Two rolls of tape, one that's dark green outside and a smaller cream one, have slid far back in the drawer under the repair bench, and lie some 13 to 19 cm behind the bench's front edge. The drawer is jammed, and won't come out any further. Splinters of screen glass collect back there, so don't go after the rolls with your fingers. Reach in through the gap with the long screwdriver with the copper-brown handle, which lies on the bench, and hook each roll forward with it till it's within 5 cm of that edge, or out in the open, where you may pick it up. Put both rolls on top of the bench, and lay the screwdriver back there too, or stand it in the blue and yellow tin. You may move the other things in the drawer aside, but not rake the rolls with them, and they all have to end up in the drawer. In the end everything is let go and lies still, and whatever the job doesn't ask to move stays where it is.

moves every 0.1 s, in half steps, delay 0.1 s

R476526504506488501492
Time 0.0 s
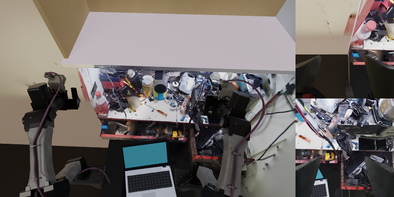C556 R583666356502556583600499498087 L406662365503553585600500496087

R453552505512474501492
R415586505520454502481
R389600507526438505486
R373612507525430507480
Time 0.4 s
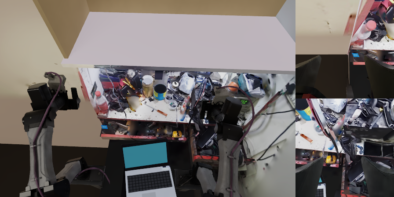C556 R574678359489547588599498514066 L406662365503553585600500496087

R371616507523430510487
R374612515519432512485
R379608520517436514492
R390600529513442513491
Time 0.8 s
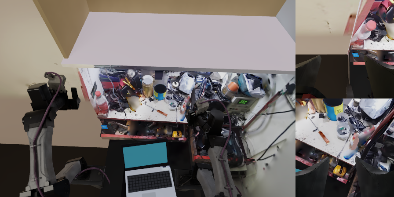C556 R556695365459529586589495545046 L406662365503553585600500496087

R400612532505448513495
R411604541501456512500
R419596544499460512500
R424586551499464512500
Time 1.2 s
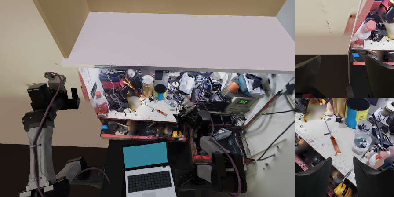C556 R543713375439523576577495563042 L406662365503553585600500496087

R426580557499466512500
R436552556503472510500
R447532547505476511500
R465508527505482509500
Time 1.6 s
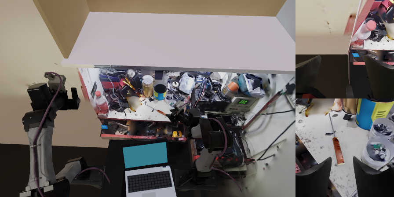C556 R534727384429521568569498573042 L406662365503553585600500496087

R477496512503488506500
R481486504504490504500
R483484504504492504500
R485484507504492504500
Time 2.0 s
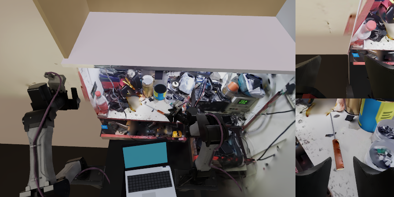C556 R533729384427520566567499574042 L406662365503553585600500496087

R485484505504494504500
R488488503504494502500
R492496501
R498498502
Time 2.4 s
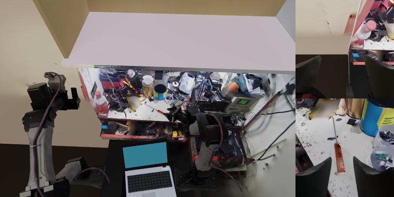C556 R531727385425518564565499576042 L406662365503553585600500496087

hold
hold
hold
hold
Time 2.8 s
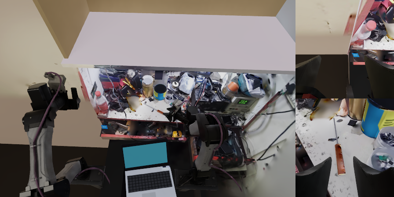C556 R531727385425518563564499577042 L406662365503553585600500496087

R498508500
R496516500
R492530499
R490538497498498500500
R492538497
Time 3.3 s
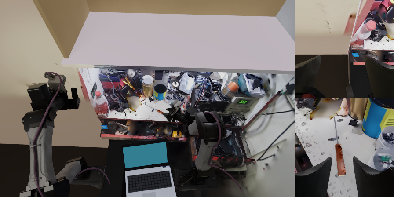C556 R530730385424516563563498577042 L406662365503553585600500496087

R494530499
R496514500
R500506502
hold
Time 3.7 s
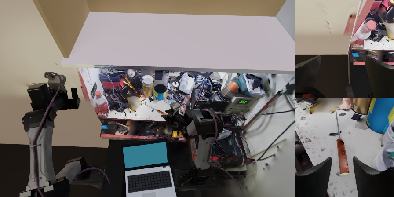C556 R529734385423517562563499578042 L406662365503553585600500496087

hold
R502502502500502500460
R502502502500502500460
R502502502500502500481
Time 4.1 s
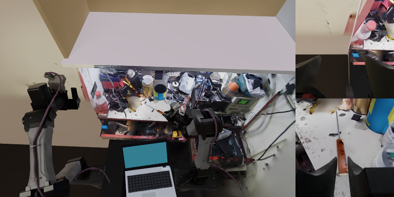C556 R529734385423517562562499578016 L406662365503553585600500496087

R502502500498502500485
R502502500498502500485
R502502502500502500485
R504484496
R507468491
R500446460507508493490
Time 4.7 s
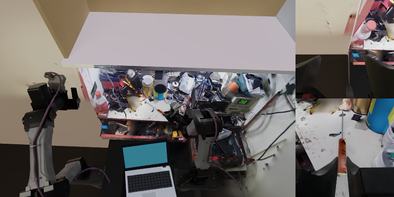C556 R529733385423518562563500578016 L406662365503553585600500496087

R493426433516516484490
R471426407523524468490
R464438400529532455490
R460452403530540445490
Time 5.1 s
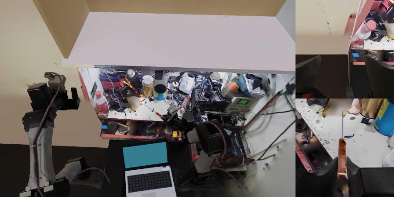C556 R523724371427523565565492576016 L406662365503553585600500496087

R464458416534546439490
R465460430537550437490
R468466440537552435490
R463460452539552434490
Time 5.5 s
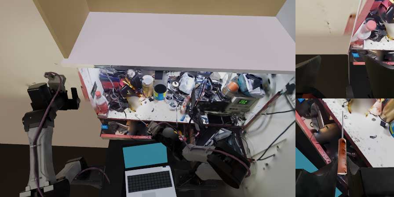C556 R505722347442539572559459570016 L406662365503553585600500496087

R456454457539550432490
R464476458535544429490
R464488460531540435490
R471512473526532440490
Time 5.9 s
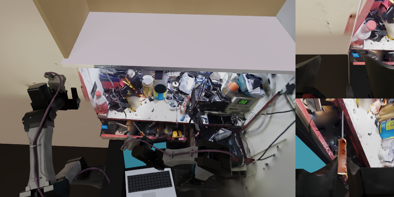C556 R495723335474550583535425556016 L406662365503553585600500496087

R470532483524524446490
R488560519527516455490
R503580549530508461490
R526578583532504465490
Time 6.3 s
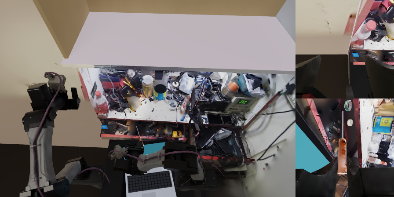C556 R489736334493546589517413546016 L406662365503553585600500496087

R545566607532502461490
R565552625529504457490
R569546630523504452490
R561542627517502453490
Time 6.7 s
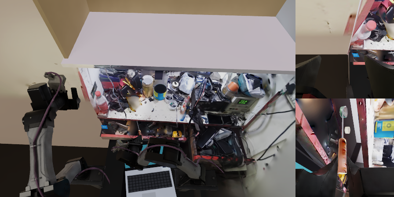C556 R491747354495530595521407531016 L406662365503553585600500496087

R552540620513500455490
R532536602504496460490
R509526591499492470490
R493514570498492480490
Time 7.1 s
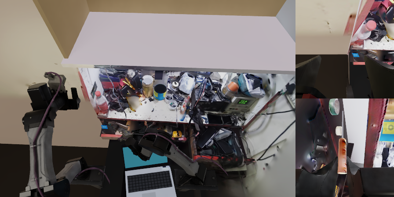C556 R498754372503525597509404525016 L406662365503553585600500496087

R488508555499492488490
R493506531499492492490
R498504518499494494490
R501502510499496494490
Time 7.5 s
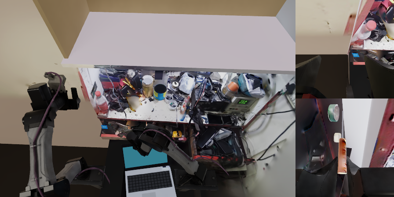C556 R497755378501525597506403525016 L406662365503553585600500496087

R501500508
R503500508
R503500508
R503500506
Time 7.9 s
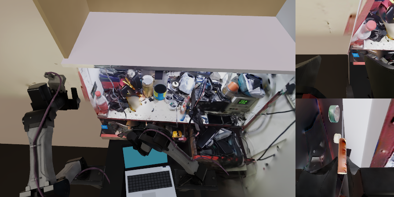C556 R496755378500525597504403525016 L406662365503553585600500496087

R502500504
hold
hold
hold
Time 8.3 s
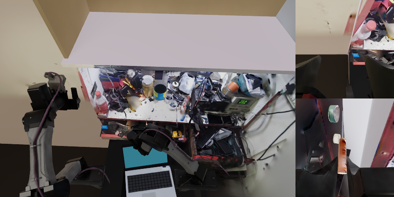C556 R497755379500525597503403525016 L406662365503553585600500496087

hold
R501502506492500499490
R503502510484498498490
R501504514484498500490
R490492519491500509490
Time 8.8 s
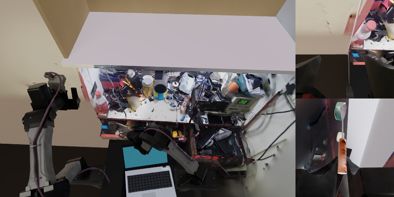C556 R499759379502532595497405532016 L406662365503553585600500496087

R484488518493500511490
R484490514491498511490
R486486501489498509490
R487482489485498509490
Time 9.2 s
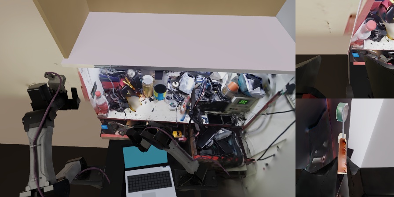C556 R498759382504536593497407536016 L406662365503553585600500496087

R485476474481496508490
R482474462477496510490
R481472454473498509490
R474470445471498511490
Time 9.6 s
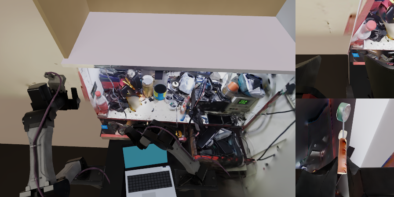C556 R499756378507546588493412547016 L406662365503553585600500496087

R466466442467498513490
R461462446464498514490
R458464441464498518490
R456470437466498521490
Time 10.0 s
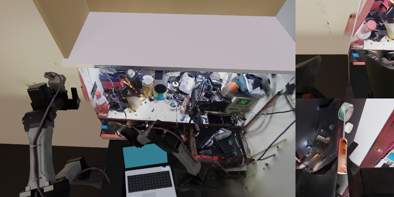C556 R498751371511561579489422562016 L406662365503553585600500496087

R455476427472498519490
R456482419476498520490
R461486410480498518490
R465490406482498516490
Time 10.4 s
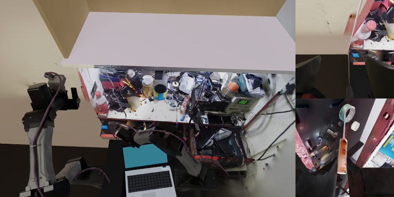C556 R495748362510568572490428569016 L406662365503553585600500496087

R468492402486500517490
R472496401488500517490
R477496407490502515490
R484496418491502513490
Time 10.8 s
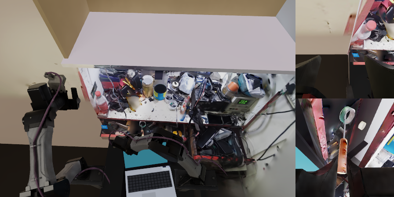C556 R491747349508570571490430570017 L406662365503553585600500496087

R489490451493504511490
R490484479491504511490
R490478497491502511490
R487472507493500511490
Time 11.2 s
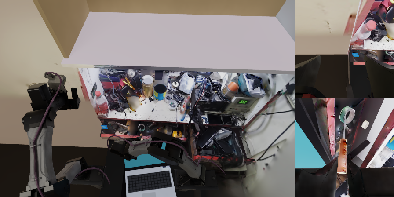C556 R490747345508570571492430571016 L406662365503553585600500496087

R484466514493500509490
R484460520493500507490
R486464515495498508490
R491472505497498506490
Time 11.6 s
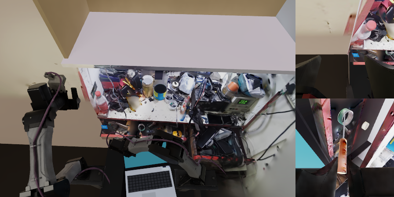C556 R489746348507573568494432573016 L406662365503553585600500496087

R500446498497496506490
R506418497497498506490
R535434510515500510490
R560464526533502515490
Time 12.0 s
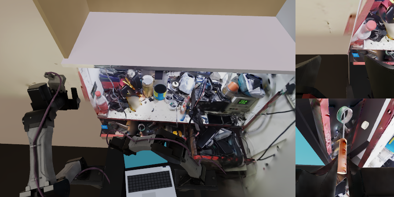C556 R489740348504573568495432574016 L406662365503553585600500496087

R599502534544504507490
R629524537547506491490
R632526544550508487490
R630522546552508485490
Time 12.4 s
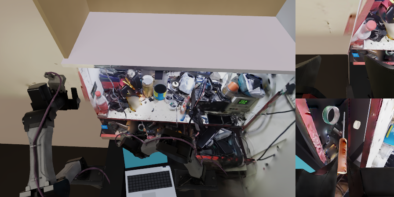C556 R498745354495558581508419558016 L406662365503553585600500496087

R626536547545508476490
R630552544536510465490
R598546548520508462490
R565536553510504463490
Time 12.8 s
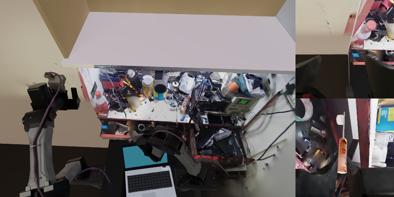C556 R515752366499532595514406532016 L406662365503553585600500496087

R531516547503500474490
R504508543501496486490
R494502521499496492490
R493502507499496494490
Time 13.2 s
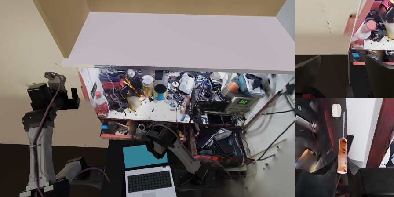C556 R519755374503530595505405530016 L406662365503553585600500496087

hold
hold
hold
R502502496
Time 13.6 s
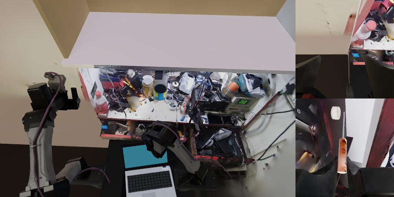C556 R519754374503530595504405530016 L406662365503553585600500496087

hold
hold
hold
hold
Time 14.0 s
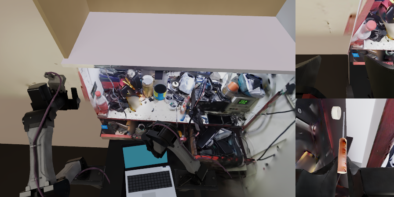C556 R519755374503530595503405530016 L406662365503553585600500496087

hold
R502500502492496499490
R503502506482494498490
R499500514486496503490
R494494521493498511490
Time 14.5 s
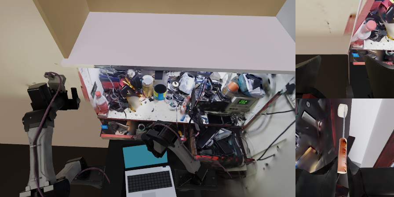C556 R520756374503537593497407537016 L406662365503553585600500496087

R492502519495500512490
R490504519495500510490
R489498509491498509490
R492494497487498509490
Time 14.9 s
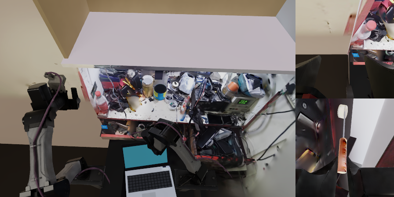C556 R520757376504539592498408539016 L406662365503553585600500496087

R492496495485498509490
R492502495485498510490
R492510497485498510490
R490516501485496510490
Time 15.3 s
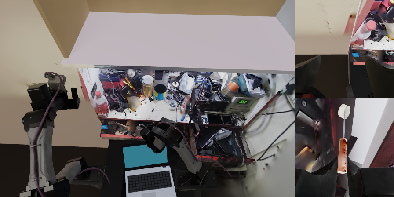C556 R520755376505544590498410544016 L406662365503553585600500496087

R491512491483496510490
R490506479477496508490
R490500463475496509490
R484484456478498514490
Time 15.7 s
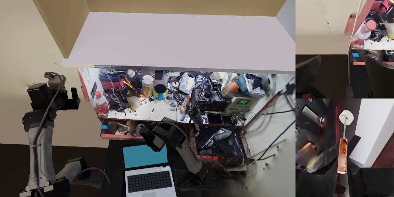C556 R521755374507552585495415552016 L406662365503553585600500496087

R484488440478498514490
R483490430478496514490
R484492424480498514490
R486490424480498514490
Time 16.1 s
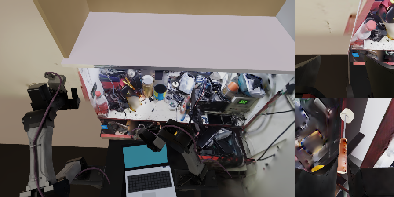C556 R521752365507560580494421560016 L406662365503553585600500496087

R486490424480500514490
R486492424480500514490
R486492424482502514490
R486494422482502514490
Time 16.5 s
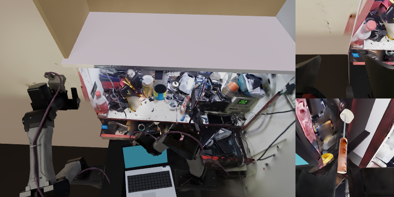C556 R520749354508566574492426567016 L406662365503553585600500496087

R486492420482504514490
R488492420482504514490
R485494432484504516490
R482496442486506519490
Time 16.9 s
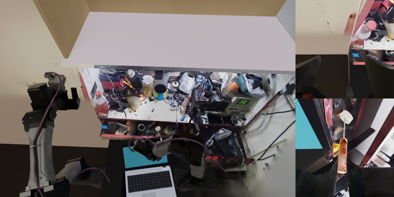C556 R520746343509571570490431572016 L406662365503553585600500496087

R479492468490506517490
R475488491492504517490
R467480509494504517490
R464472518494502516490
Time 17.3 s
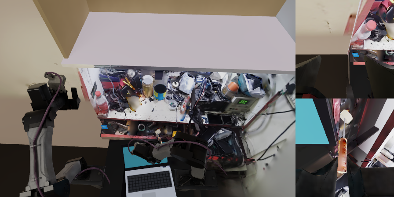C556 R520745340509573568492433574016 L406662365503553585600500496087

R469440509496502516490
R474410499500500518490
R479406488509500525490
R482416482519502532490
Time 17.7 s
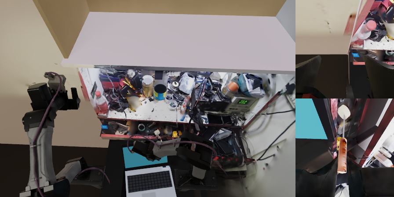C556 R519737339507576565494435576016 L406662365503553585600500496087

R488446485515504526490
R503470492511506513490
R510486501508508505490
R508488501508506503490
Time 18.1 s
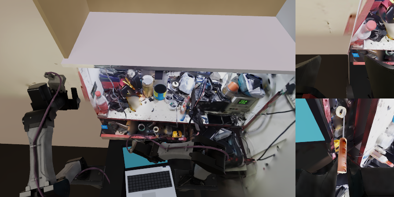C556 R517732337500574567500433574016 L406662365503553585600500496087

R506486503508504505490
R506486503508504503490
R504488502508504503490
R500490502506502503490
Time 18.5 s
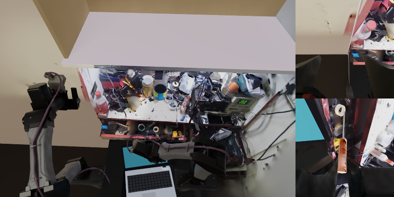C556 R518731337500572569502431572016 L406662365503553585600500496087

R500494502
hold
hold
hold
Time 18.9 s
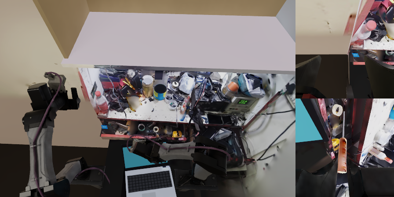C556 R518730337500571570503430571016 L406662365503553585600500496087

hold
R479486490505506509490
R458472482510514517490
R432448475521524534490
R410428479529534553490
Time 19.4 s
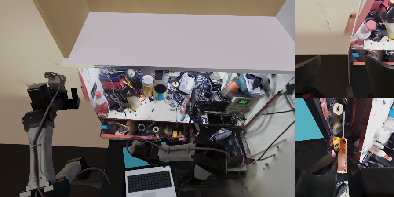C556 R516728334500570572505428570016 L406662365503553585600500496087

R429426487529534565490
R448428497528532575490
R478436518524522579490
R499440530522514581490
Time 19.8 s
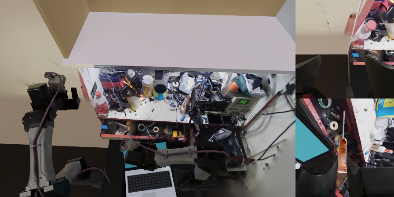C556 R503716332486555582544429555016 L406662365503553585600500496087

R539470554513500570490
R562494577508490559490
R575520592504476543490
R565538591499462532490
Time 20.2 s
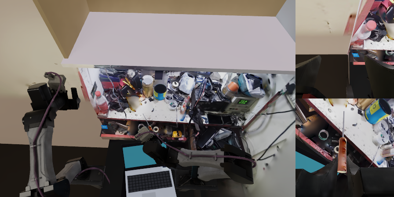C556 R513709345469533589578456544016 L406662365503553585600500496087

R547550585493448527490
R530550580491438531490
R507550571488430535490
R496558562484426535490
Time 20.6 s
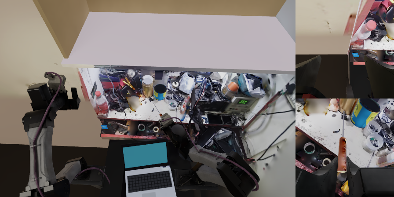C556 R529714366457523587583472548016 L406662365503553585600500496087

R483562549483428532490
R473548547485432533490
R465532549491440531490
R467534545491450527490
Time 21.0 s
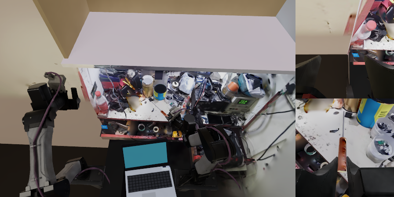C556 R532726378436523573573489568016 L406662365503553585600500496087

R471536527494460521490
R476536516494468516490
R483528504497476510490
R488520501499482506490
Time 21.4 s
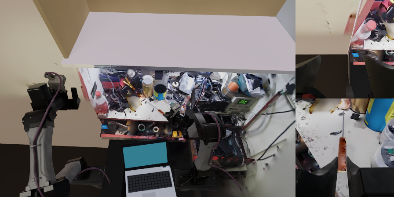C556 R530733382425520564565498576016 L406662365503553585600500496087

R492508501501488506490
R494504503502490504490
R494504503502490504490
R496504504502490504490
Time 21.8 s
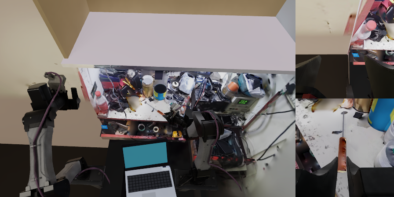C556 R529733382424519562563498577016 L406662365503553585600500496087

R496504502500492502490
R496502502500492502490
R496502502500494502490
R498504500
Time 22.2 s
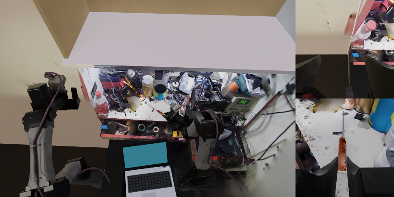C556 R529733382422517561561498579016 L406662365503553585600500496087

hold
hold
hold
hold
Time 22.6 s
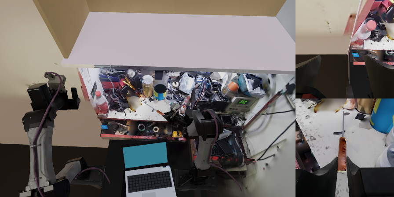C556 R528733382422517560560499580016 L406662365503553585600500496087

hold
R500502500500500500522
R500502500500500500522
R500500500500500500518
hold
R500496502
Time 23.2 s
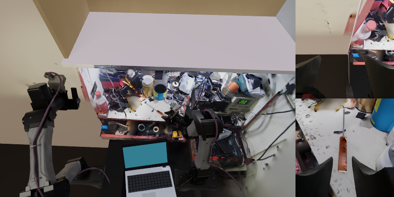C556 R528734382422518559560499580037 L406662365503553585600500496087

R500496502
hold
R500478500
R500460498
R497428488500506498500
R492402479504514496500
R487422454499538492500
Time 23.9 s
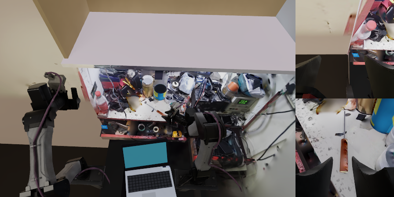C556 R528726381423519560562500579037 L406662365503553585600500496087

R477460433489558487500
R483510428479576486509
R500530444477590486509
R518562458475600485518
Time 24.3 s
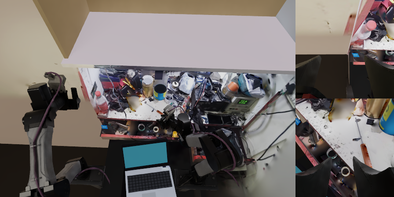C556 R517722366437530572576501566045 L406662365503553585600500496087

R530578463475606487513
R538604480477606490515
R539620494479602490509
R534608524488588495506
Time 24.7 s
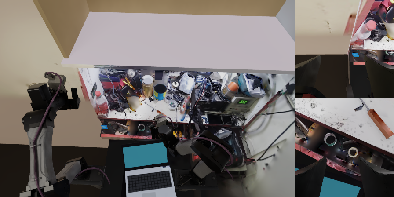C556 R515740358475549583595499530066 L406662365503553585600500496087

R524594539498574502500
R520574538502556504500
R513558528504540502500
R510524519506526503500
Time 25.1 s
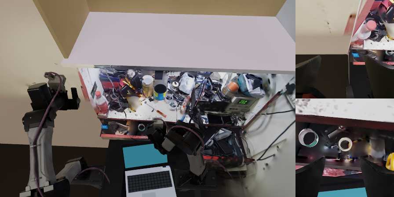C556 R517756363500554584600499501067 L406662365503553585600500496087

R509504511506516501500
R509494507506512499500
R512494505506508497500
R512496503504508496500
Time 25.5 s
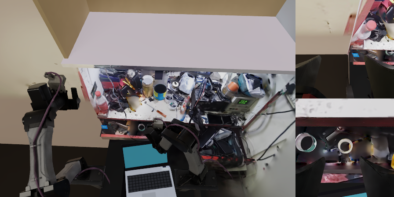C556 R517757364502553585600501497067 L406662365503553585600500496087

R512498501505506494500
R510498499504504496500
R506500499
R504502498
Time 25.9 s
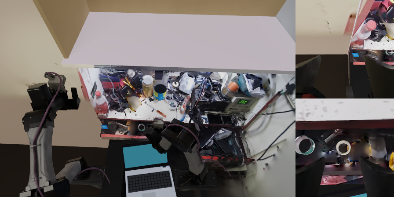C556 R518756365505551586600500494067 L406662365503553585600500496087

R502502496
R500502496
R500502496
R502502496
R502502496
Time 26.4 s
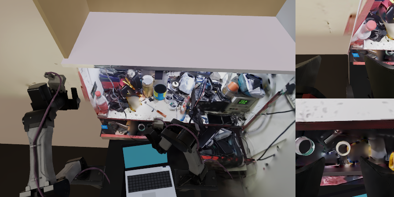C556 R518756365505551586600500494067 L406662365503553585600500496087

R502504496
R502504496
R502502496
hold
hold
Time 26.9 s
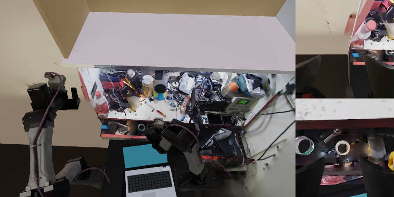C556 R518757364505551586600500494067 L406662365503553585600500496087

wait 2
R499512510
R498524518
R501542530
R495548544
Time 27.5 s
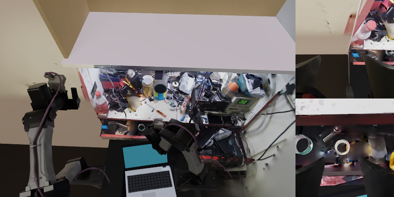C556 R519761365505551586600499495067 L406662365503553585600500496087

R493542550
R493538544
R492526535
R491518529
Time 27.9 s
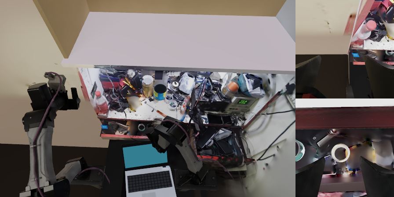C556 R519768370506551586600498494067 L406662365503553585600500496087

R492506523
R490500519
R492496517
R492496517
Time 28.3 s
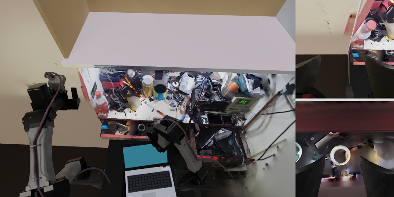C556 R519769371506552585600498495067 L406662365503553585600500496087

R492496517
R492496517
R493498513
R495500508
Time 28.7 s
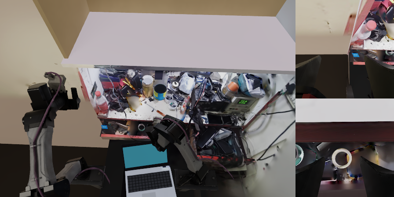C556 R518769373505551586600499495067 L406662365503553585600500496087

hold
hold
hold
hold
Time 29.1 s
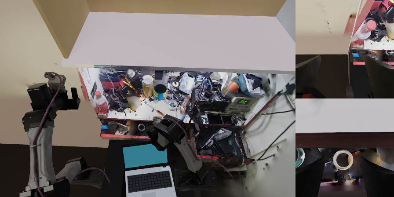C556 R518769373505552586600500495067 L406662365503553585600500496087

R500500500500502498460
R502500500500502498460
R502500498500502498460
R504502496498502498465
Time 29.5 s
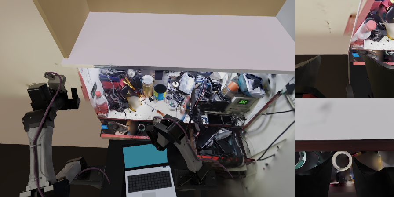C556 R517769374504551586600500495037 L406662365503553585600500496087

R504502496498502498465
R502500498500500498465
R503484490
R502468480
R503438468
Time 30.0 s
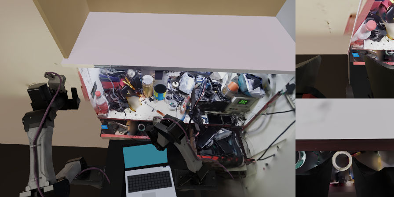C556 R519769373506553585600498495037 L406662365503553585600500496087

R494408459502502504490
R470370457507502511490
R455350453511504513490
R449336471512506515490
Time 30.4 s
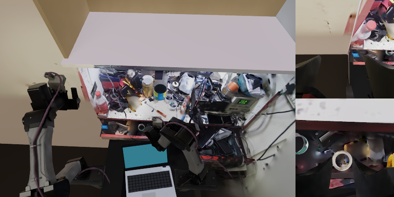C556 R517755363507556582600492497037 L406662365503553585600500496087

R448326493514508518490
R449334549516508520490
R451348585516506520490
R467408609511504513490
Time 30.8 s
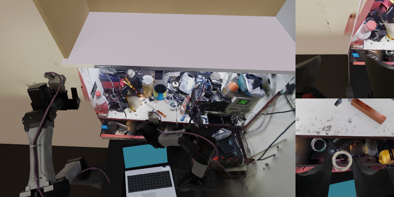C556 R509731366507553584600496494037 L406662365503553585600500496087

R485456621507500507490
R489510587
R491544549496492498490
R488540519496490498490
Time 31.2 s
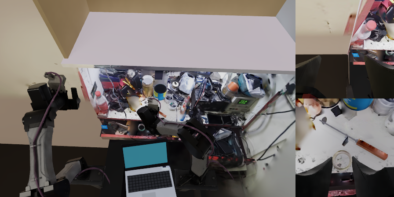C556 R509730382509551586600499491037 L406662365503553585600500496087

R485524512500492502490
R489506511502494504490
R493502507
R495500506
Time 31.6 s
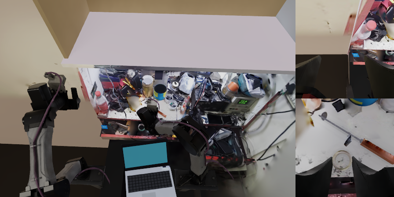C556 R508733383507551586600498493037 L406662365503553585600500496087

R496500504
R496498504
R496498504
R498500502
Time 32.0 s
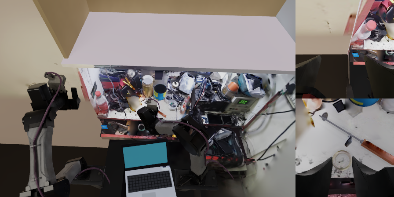C556 R508733383506551586600499494037 L406662365503553585600500496087

hold
hold
hold
hold
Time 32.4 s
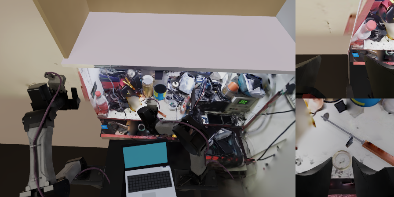C556 R507732383505551586600500495037 L406662365503553585600500496087

hold
R500500500500500500531
R502500500500500500531
R502500500500500500527
hold
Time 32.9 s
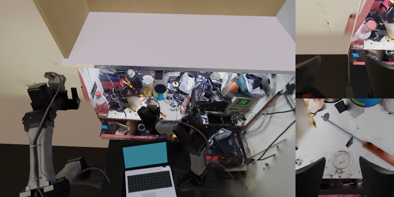C556 R507732384505551586600500495066 L406662365503553585600500496087

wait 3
R500484496
R501466494
R496436483
R484398480506500505500
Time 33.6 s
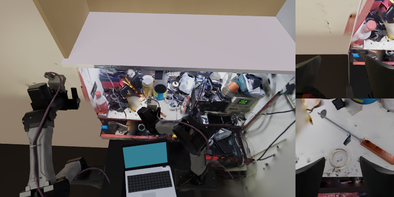C556 R510733381507555583600495495067 L406662365503553585600500496087

R451408451513502509500
R420434419521502514500
R417502407519506512510
R435552413517510508510
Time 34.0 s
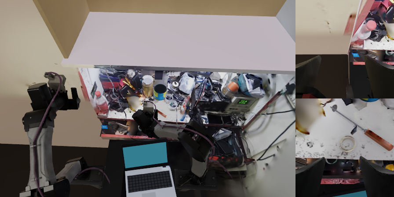C556 R498726369501552586600497500071 L406662365503553585600500496087

R465594452514516503508
R482622480510514501500
R493616511508514501500
R499608526506510497500
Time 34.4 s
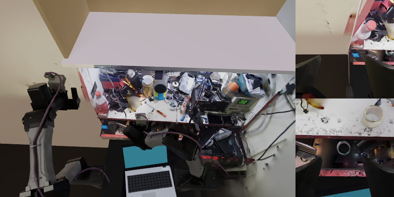C556 R492741364502548588600500498079 L406662365503553585600500496087

R501584528504508496500
R499560530506506497500
R493522527506506501500
R490500519506504501500
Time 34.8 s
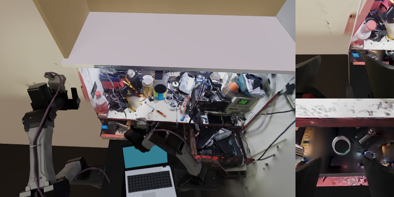C556 R492758367505548588600499495079 L406662365503553585600500496087

R491490513506504501500
R491490511506502501500
R493490509506504501500
R495492510
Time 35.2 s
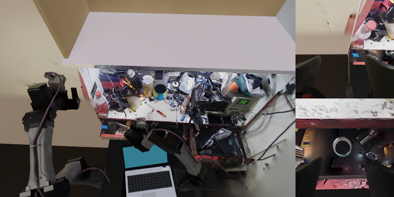C556 R491757367504547588600500495079 L406662365503553585600500496087

R497494508
R500498502
hold
hold
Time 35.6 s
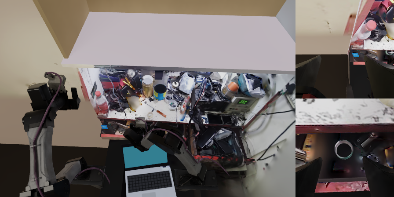C556 R491756369506545589600500494079 L406662365503553585600500496087

hold
hold
hold
R499512508
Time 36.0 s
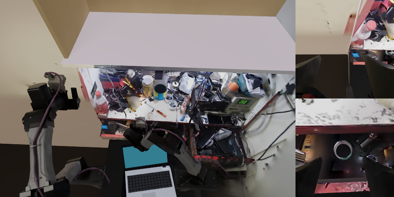C556 R491756369506545589600499493079 L406662365503553585600500496087

R500524516
R501542526
R504550537
R504550537
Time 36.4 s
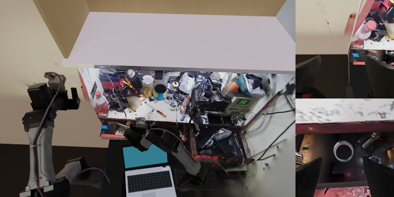C556 R492762372508544590600500491079 L406662365503553585600500496087

R501544530496494498500
R494532521496492500500
R492522517496492500500
R491512509496494502500
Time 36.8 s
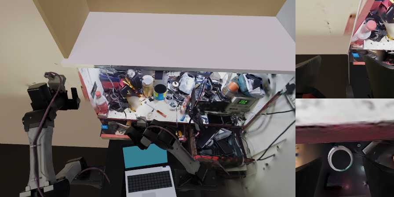C556 R493768376508544589600498491079 L406662365503553585600500496087

R491506505498494502500
R492502503498494502500
R494502501
R494502501
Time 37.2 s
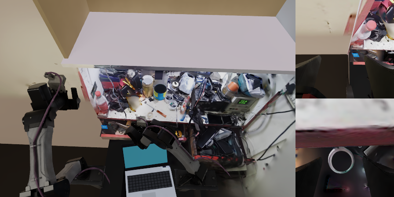C556 R492769377508544589600498492079 L406662365503553585600500496087

R494502501
R496502502
hold
hold
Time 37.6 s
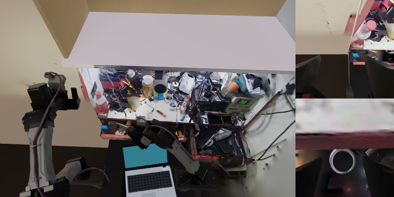C556 R492769377506545589600499494079 L406662365503553585600500496087

hold
hold
hold
R502500500500502500460
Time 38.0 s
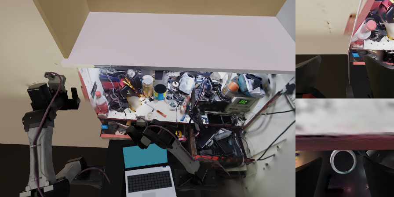C556 R491769377505545589600499494079 L406662365503553585600500496087

R502500500500502500460
R502500500500502500460
R502500500500502500460
R502500500500502500460
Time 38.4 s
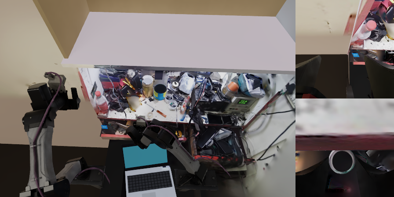C556 R491769377505545589600499494049 L406662365503553585600500496087

R502500500500500500460
R501484492
R502468484
R499436470
R496408457
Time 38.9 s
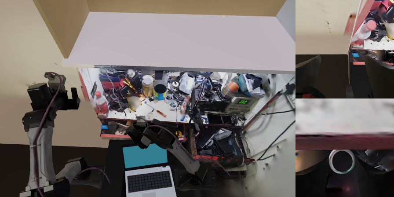C556 R494769375508548587600495494049 L406662365503553585600500496087

R478368443507502509490
R467340434511502513490
R467322452512504515490
R474314475512506517490
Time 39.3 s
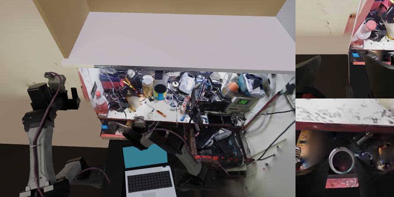C556 R492753366507550586600492496049 L406662365503553585600500496087

R481332530512506517490
R476344576514506520490
R483396607511502513490
R498446620506500505490
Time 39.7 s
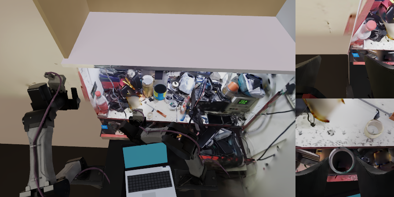C556 R489729373508546588600499491049 L406662365503553585600500496087

R497492586502494500490
R491532549498490496490
R488544515497490494490
R485534505496490496490
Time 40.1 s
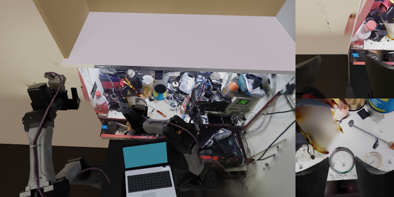C556 R490731385509545589600500491049 L406662365503553585600500496087

R488512501500494500490
R488502499
R490498499
R492500497
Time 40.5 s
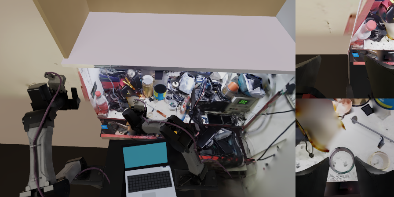C556 R490732386508545589600499492049 L406662365503553585600500496087

R492500497
R492500497
R494502497
R496502498
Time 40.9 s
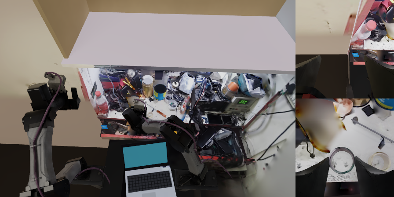C556 R489732386507545589600500492049 L406662365503553585600500496087

hold
hold
hold
R500502500500500500523
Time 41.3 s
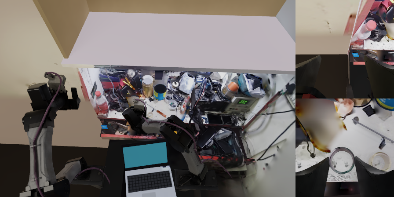C556 R489732386507545589600500493049 L406662365503553585600500496087

R500502500500500500523
R500502498498500498520
hold
hold
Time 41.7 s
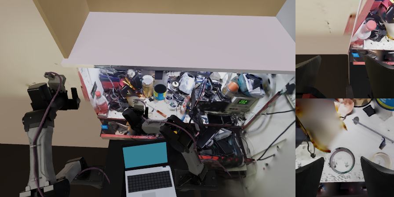C556 R489732386507545589600500493070 L406662365503553585600500496087

hold
hold
R498478498
R498456498
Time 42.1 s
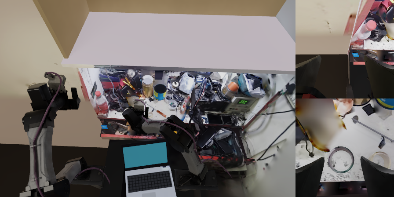C556 R490733385508547588600497493070 L406662365503553585600500496087

R493418489504500504500
R488378481507500511500
R487354450512500515500
R486344426516502522500
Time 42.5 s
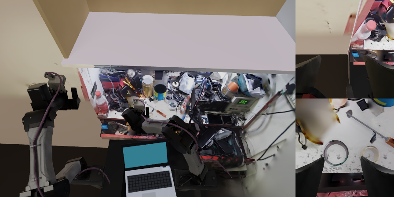C556 R492727380509551586599490495070 L406662365503553585600500496087

R492370425514504520500
R503404436512508515500
R509442467511510513500
R511460489509510511500
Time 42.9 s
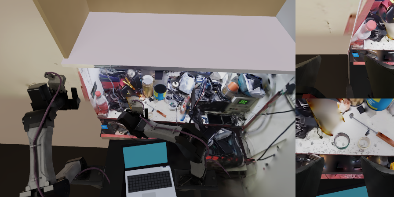C556 R489713368505549587600495497070 L406662365503553585600500496087

R512468499509508509500
R512468499509506509500
R510468501507506509500
R510468499507506509500
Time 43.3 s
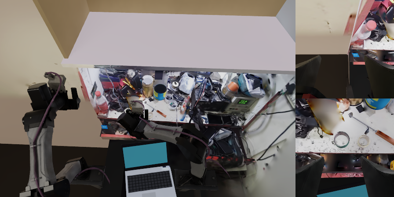C556 R490712368506548587600496495070 L406662365503553585600500496087

R508472501507506507500
R506484501506504503500
R504498498
R502504498
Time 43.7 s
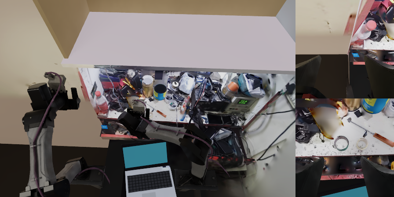C556 R491709369507545589600499493070 L406662365503553585600500496087

hold
hold
hold
hold
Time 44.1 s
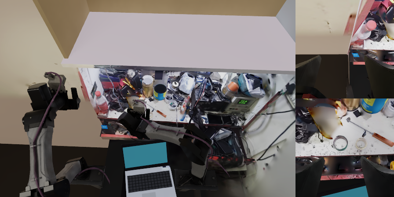C556 R491709368507545589600499493070 L406662365503553585600500496087

hold
hold
hold
hold
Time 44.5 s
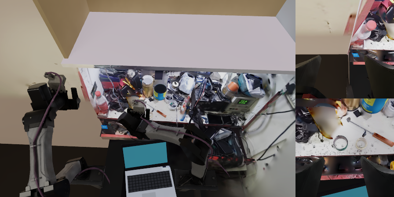C556 R491709368507545589600499493070 L406662365503553585600500496087

hold
hold
hold
hold
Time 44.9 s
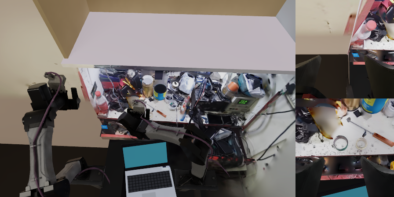C556 R491709368507545589600499493070 L406662365503553585600500496087

done
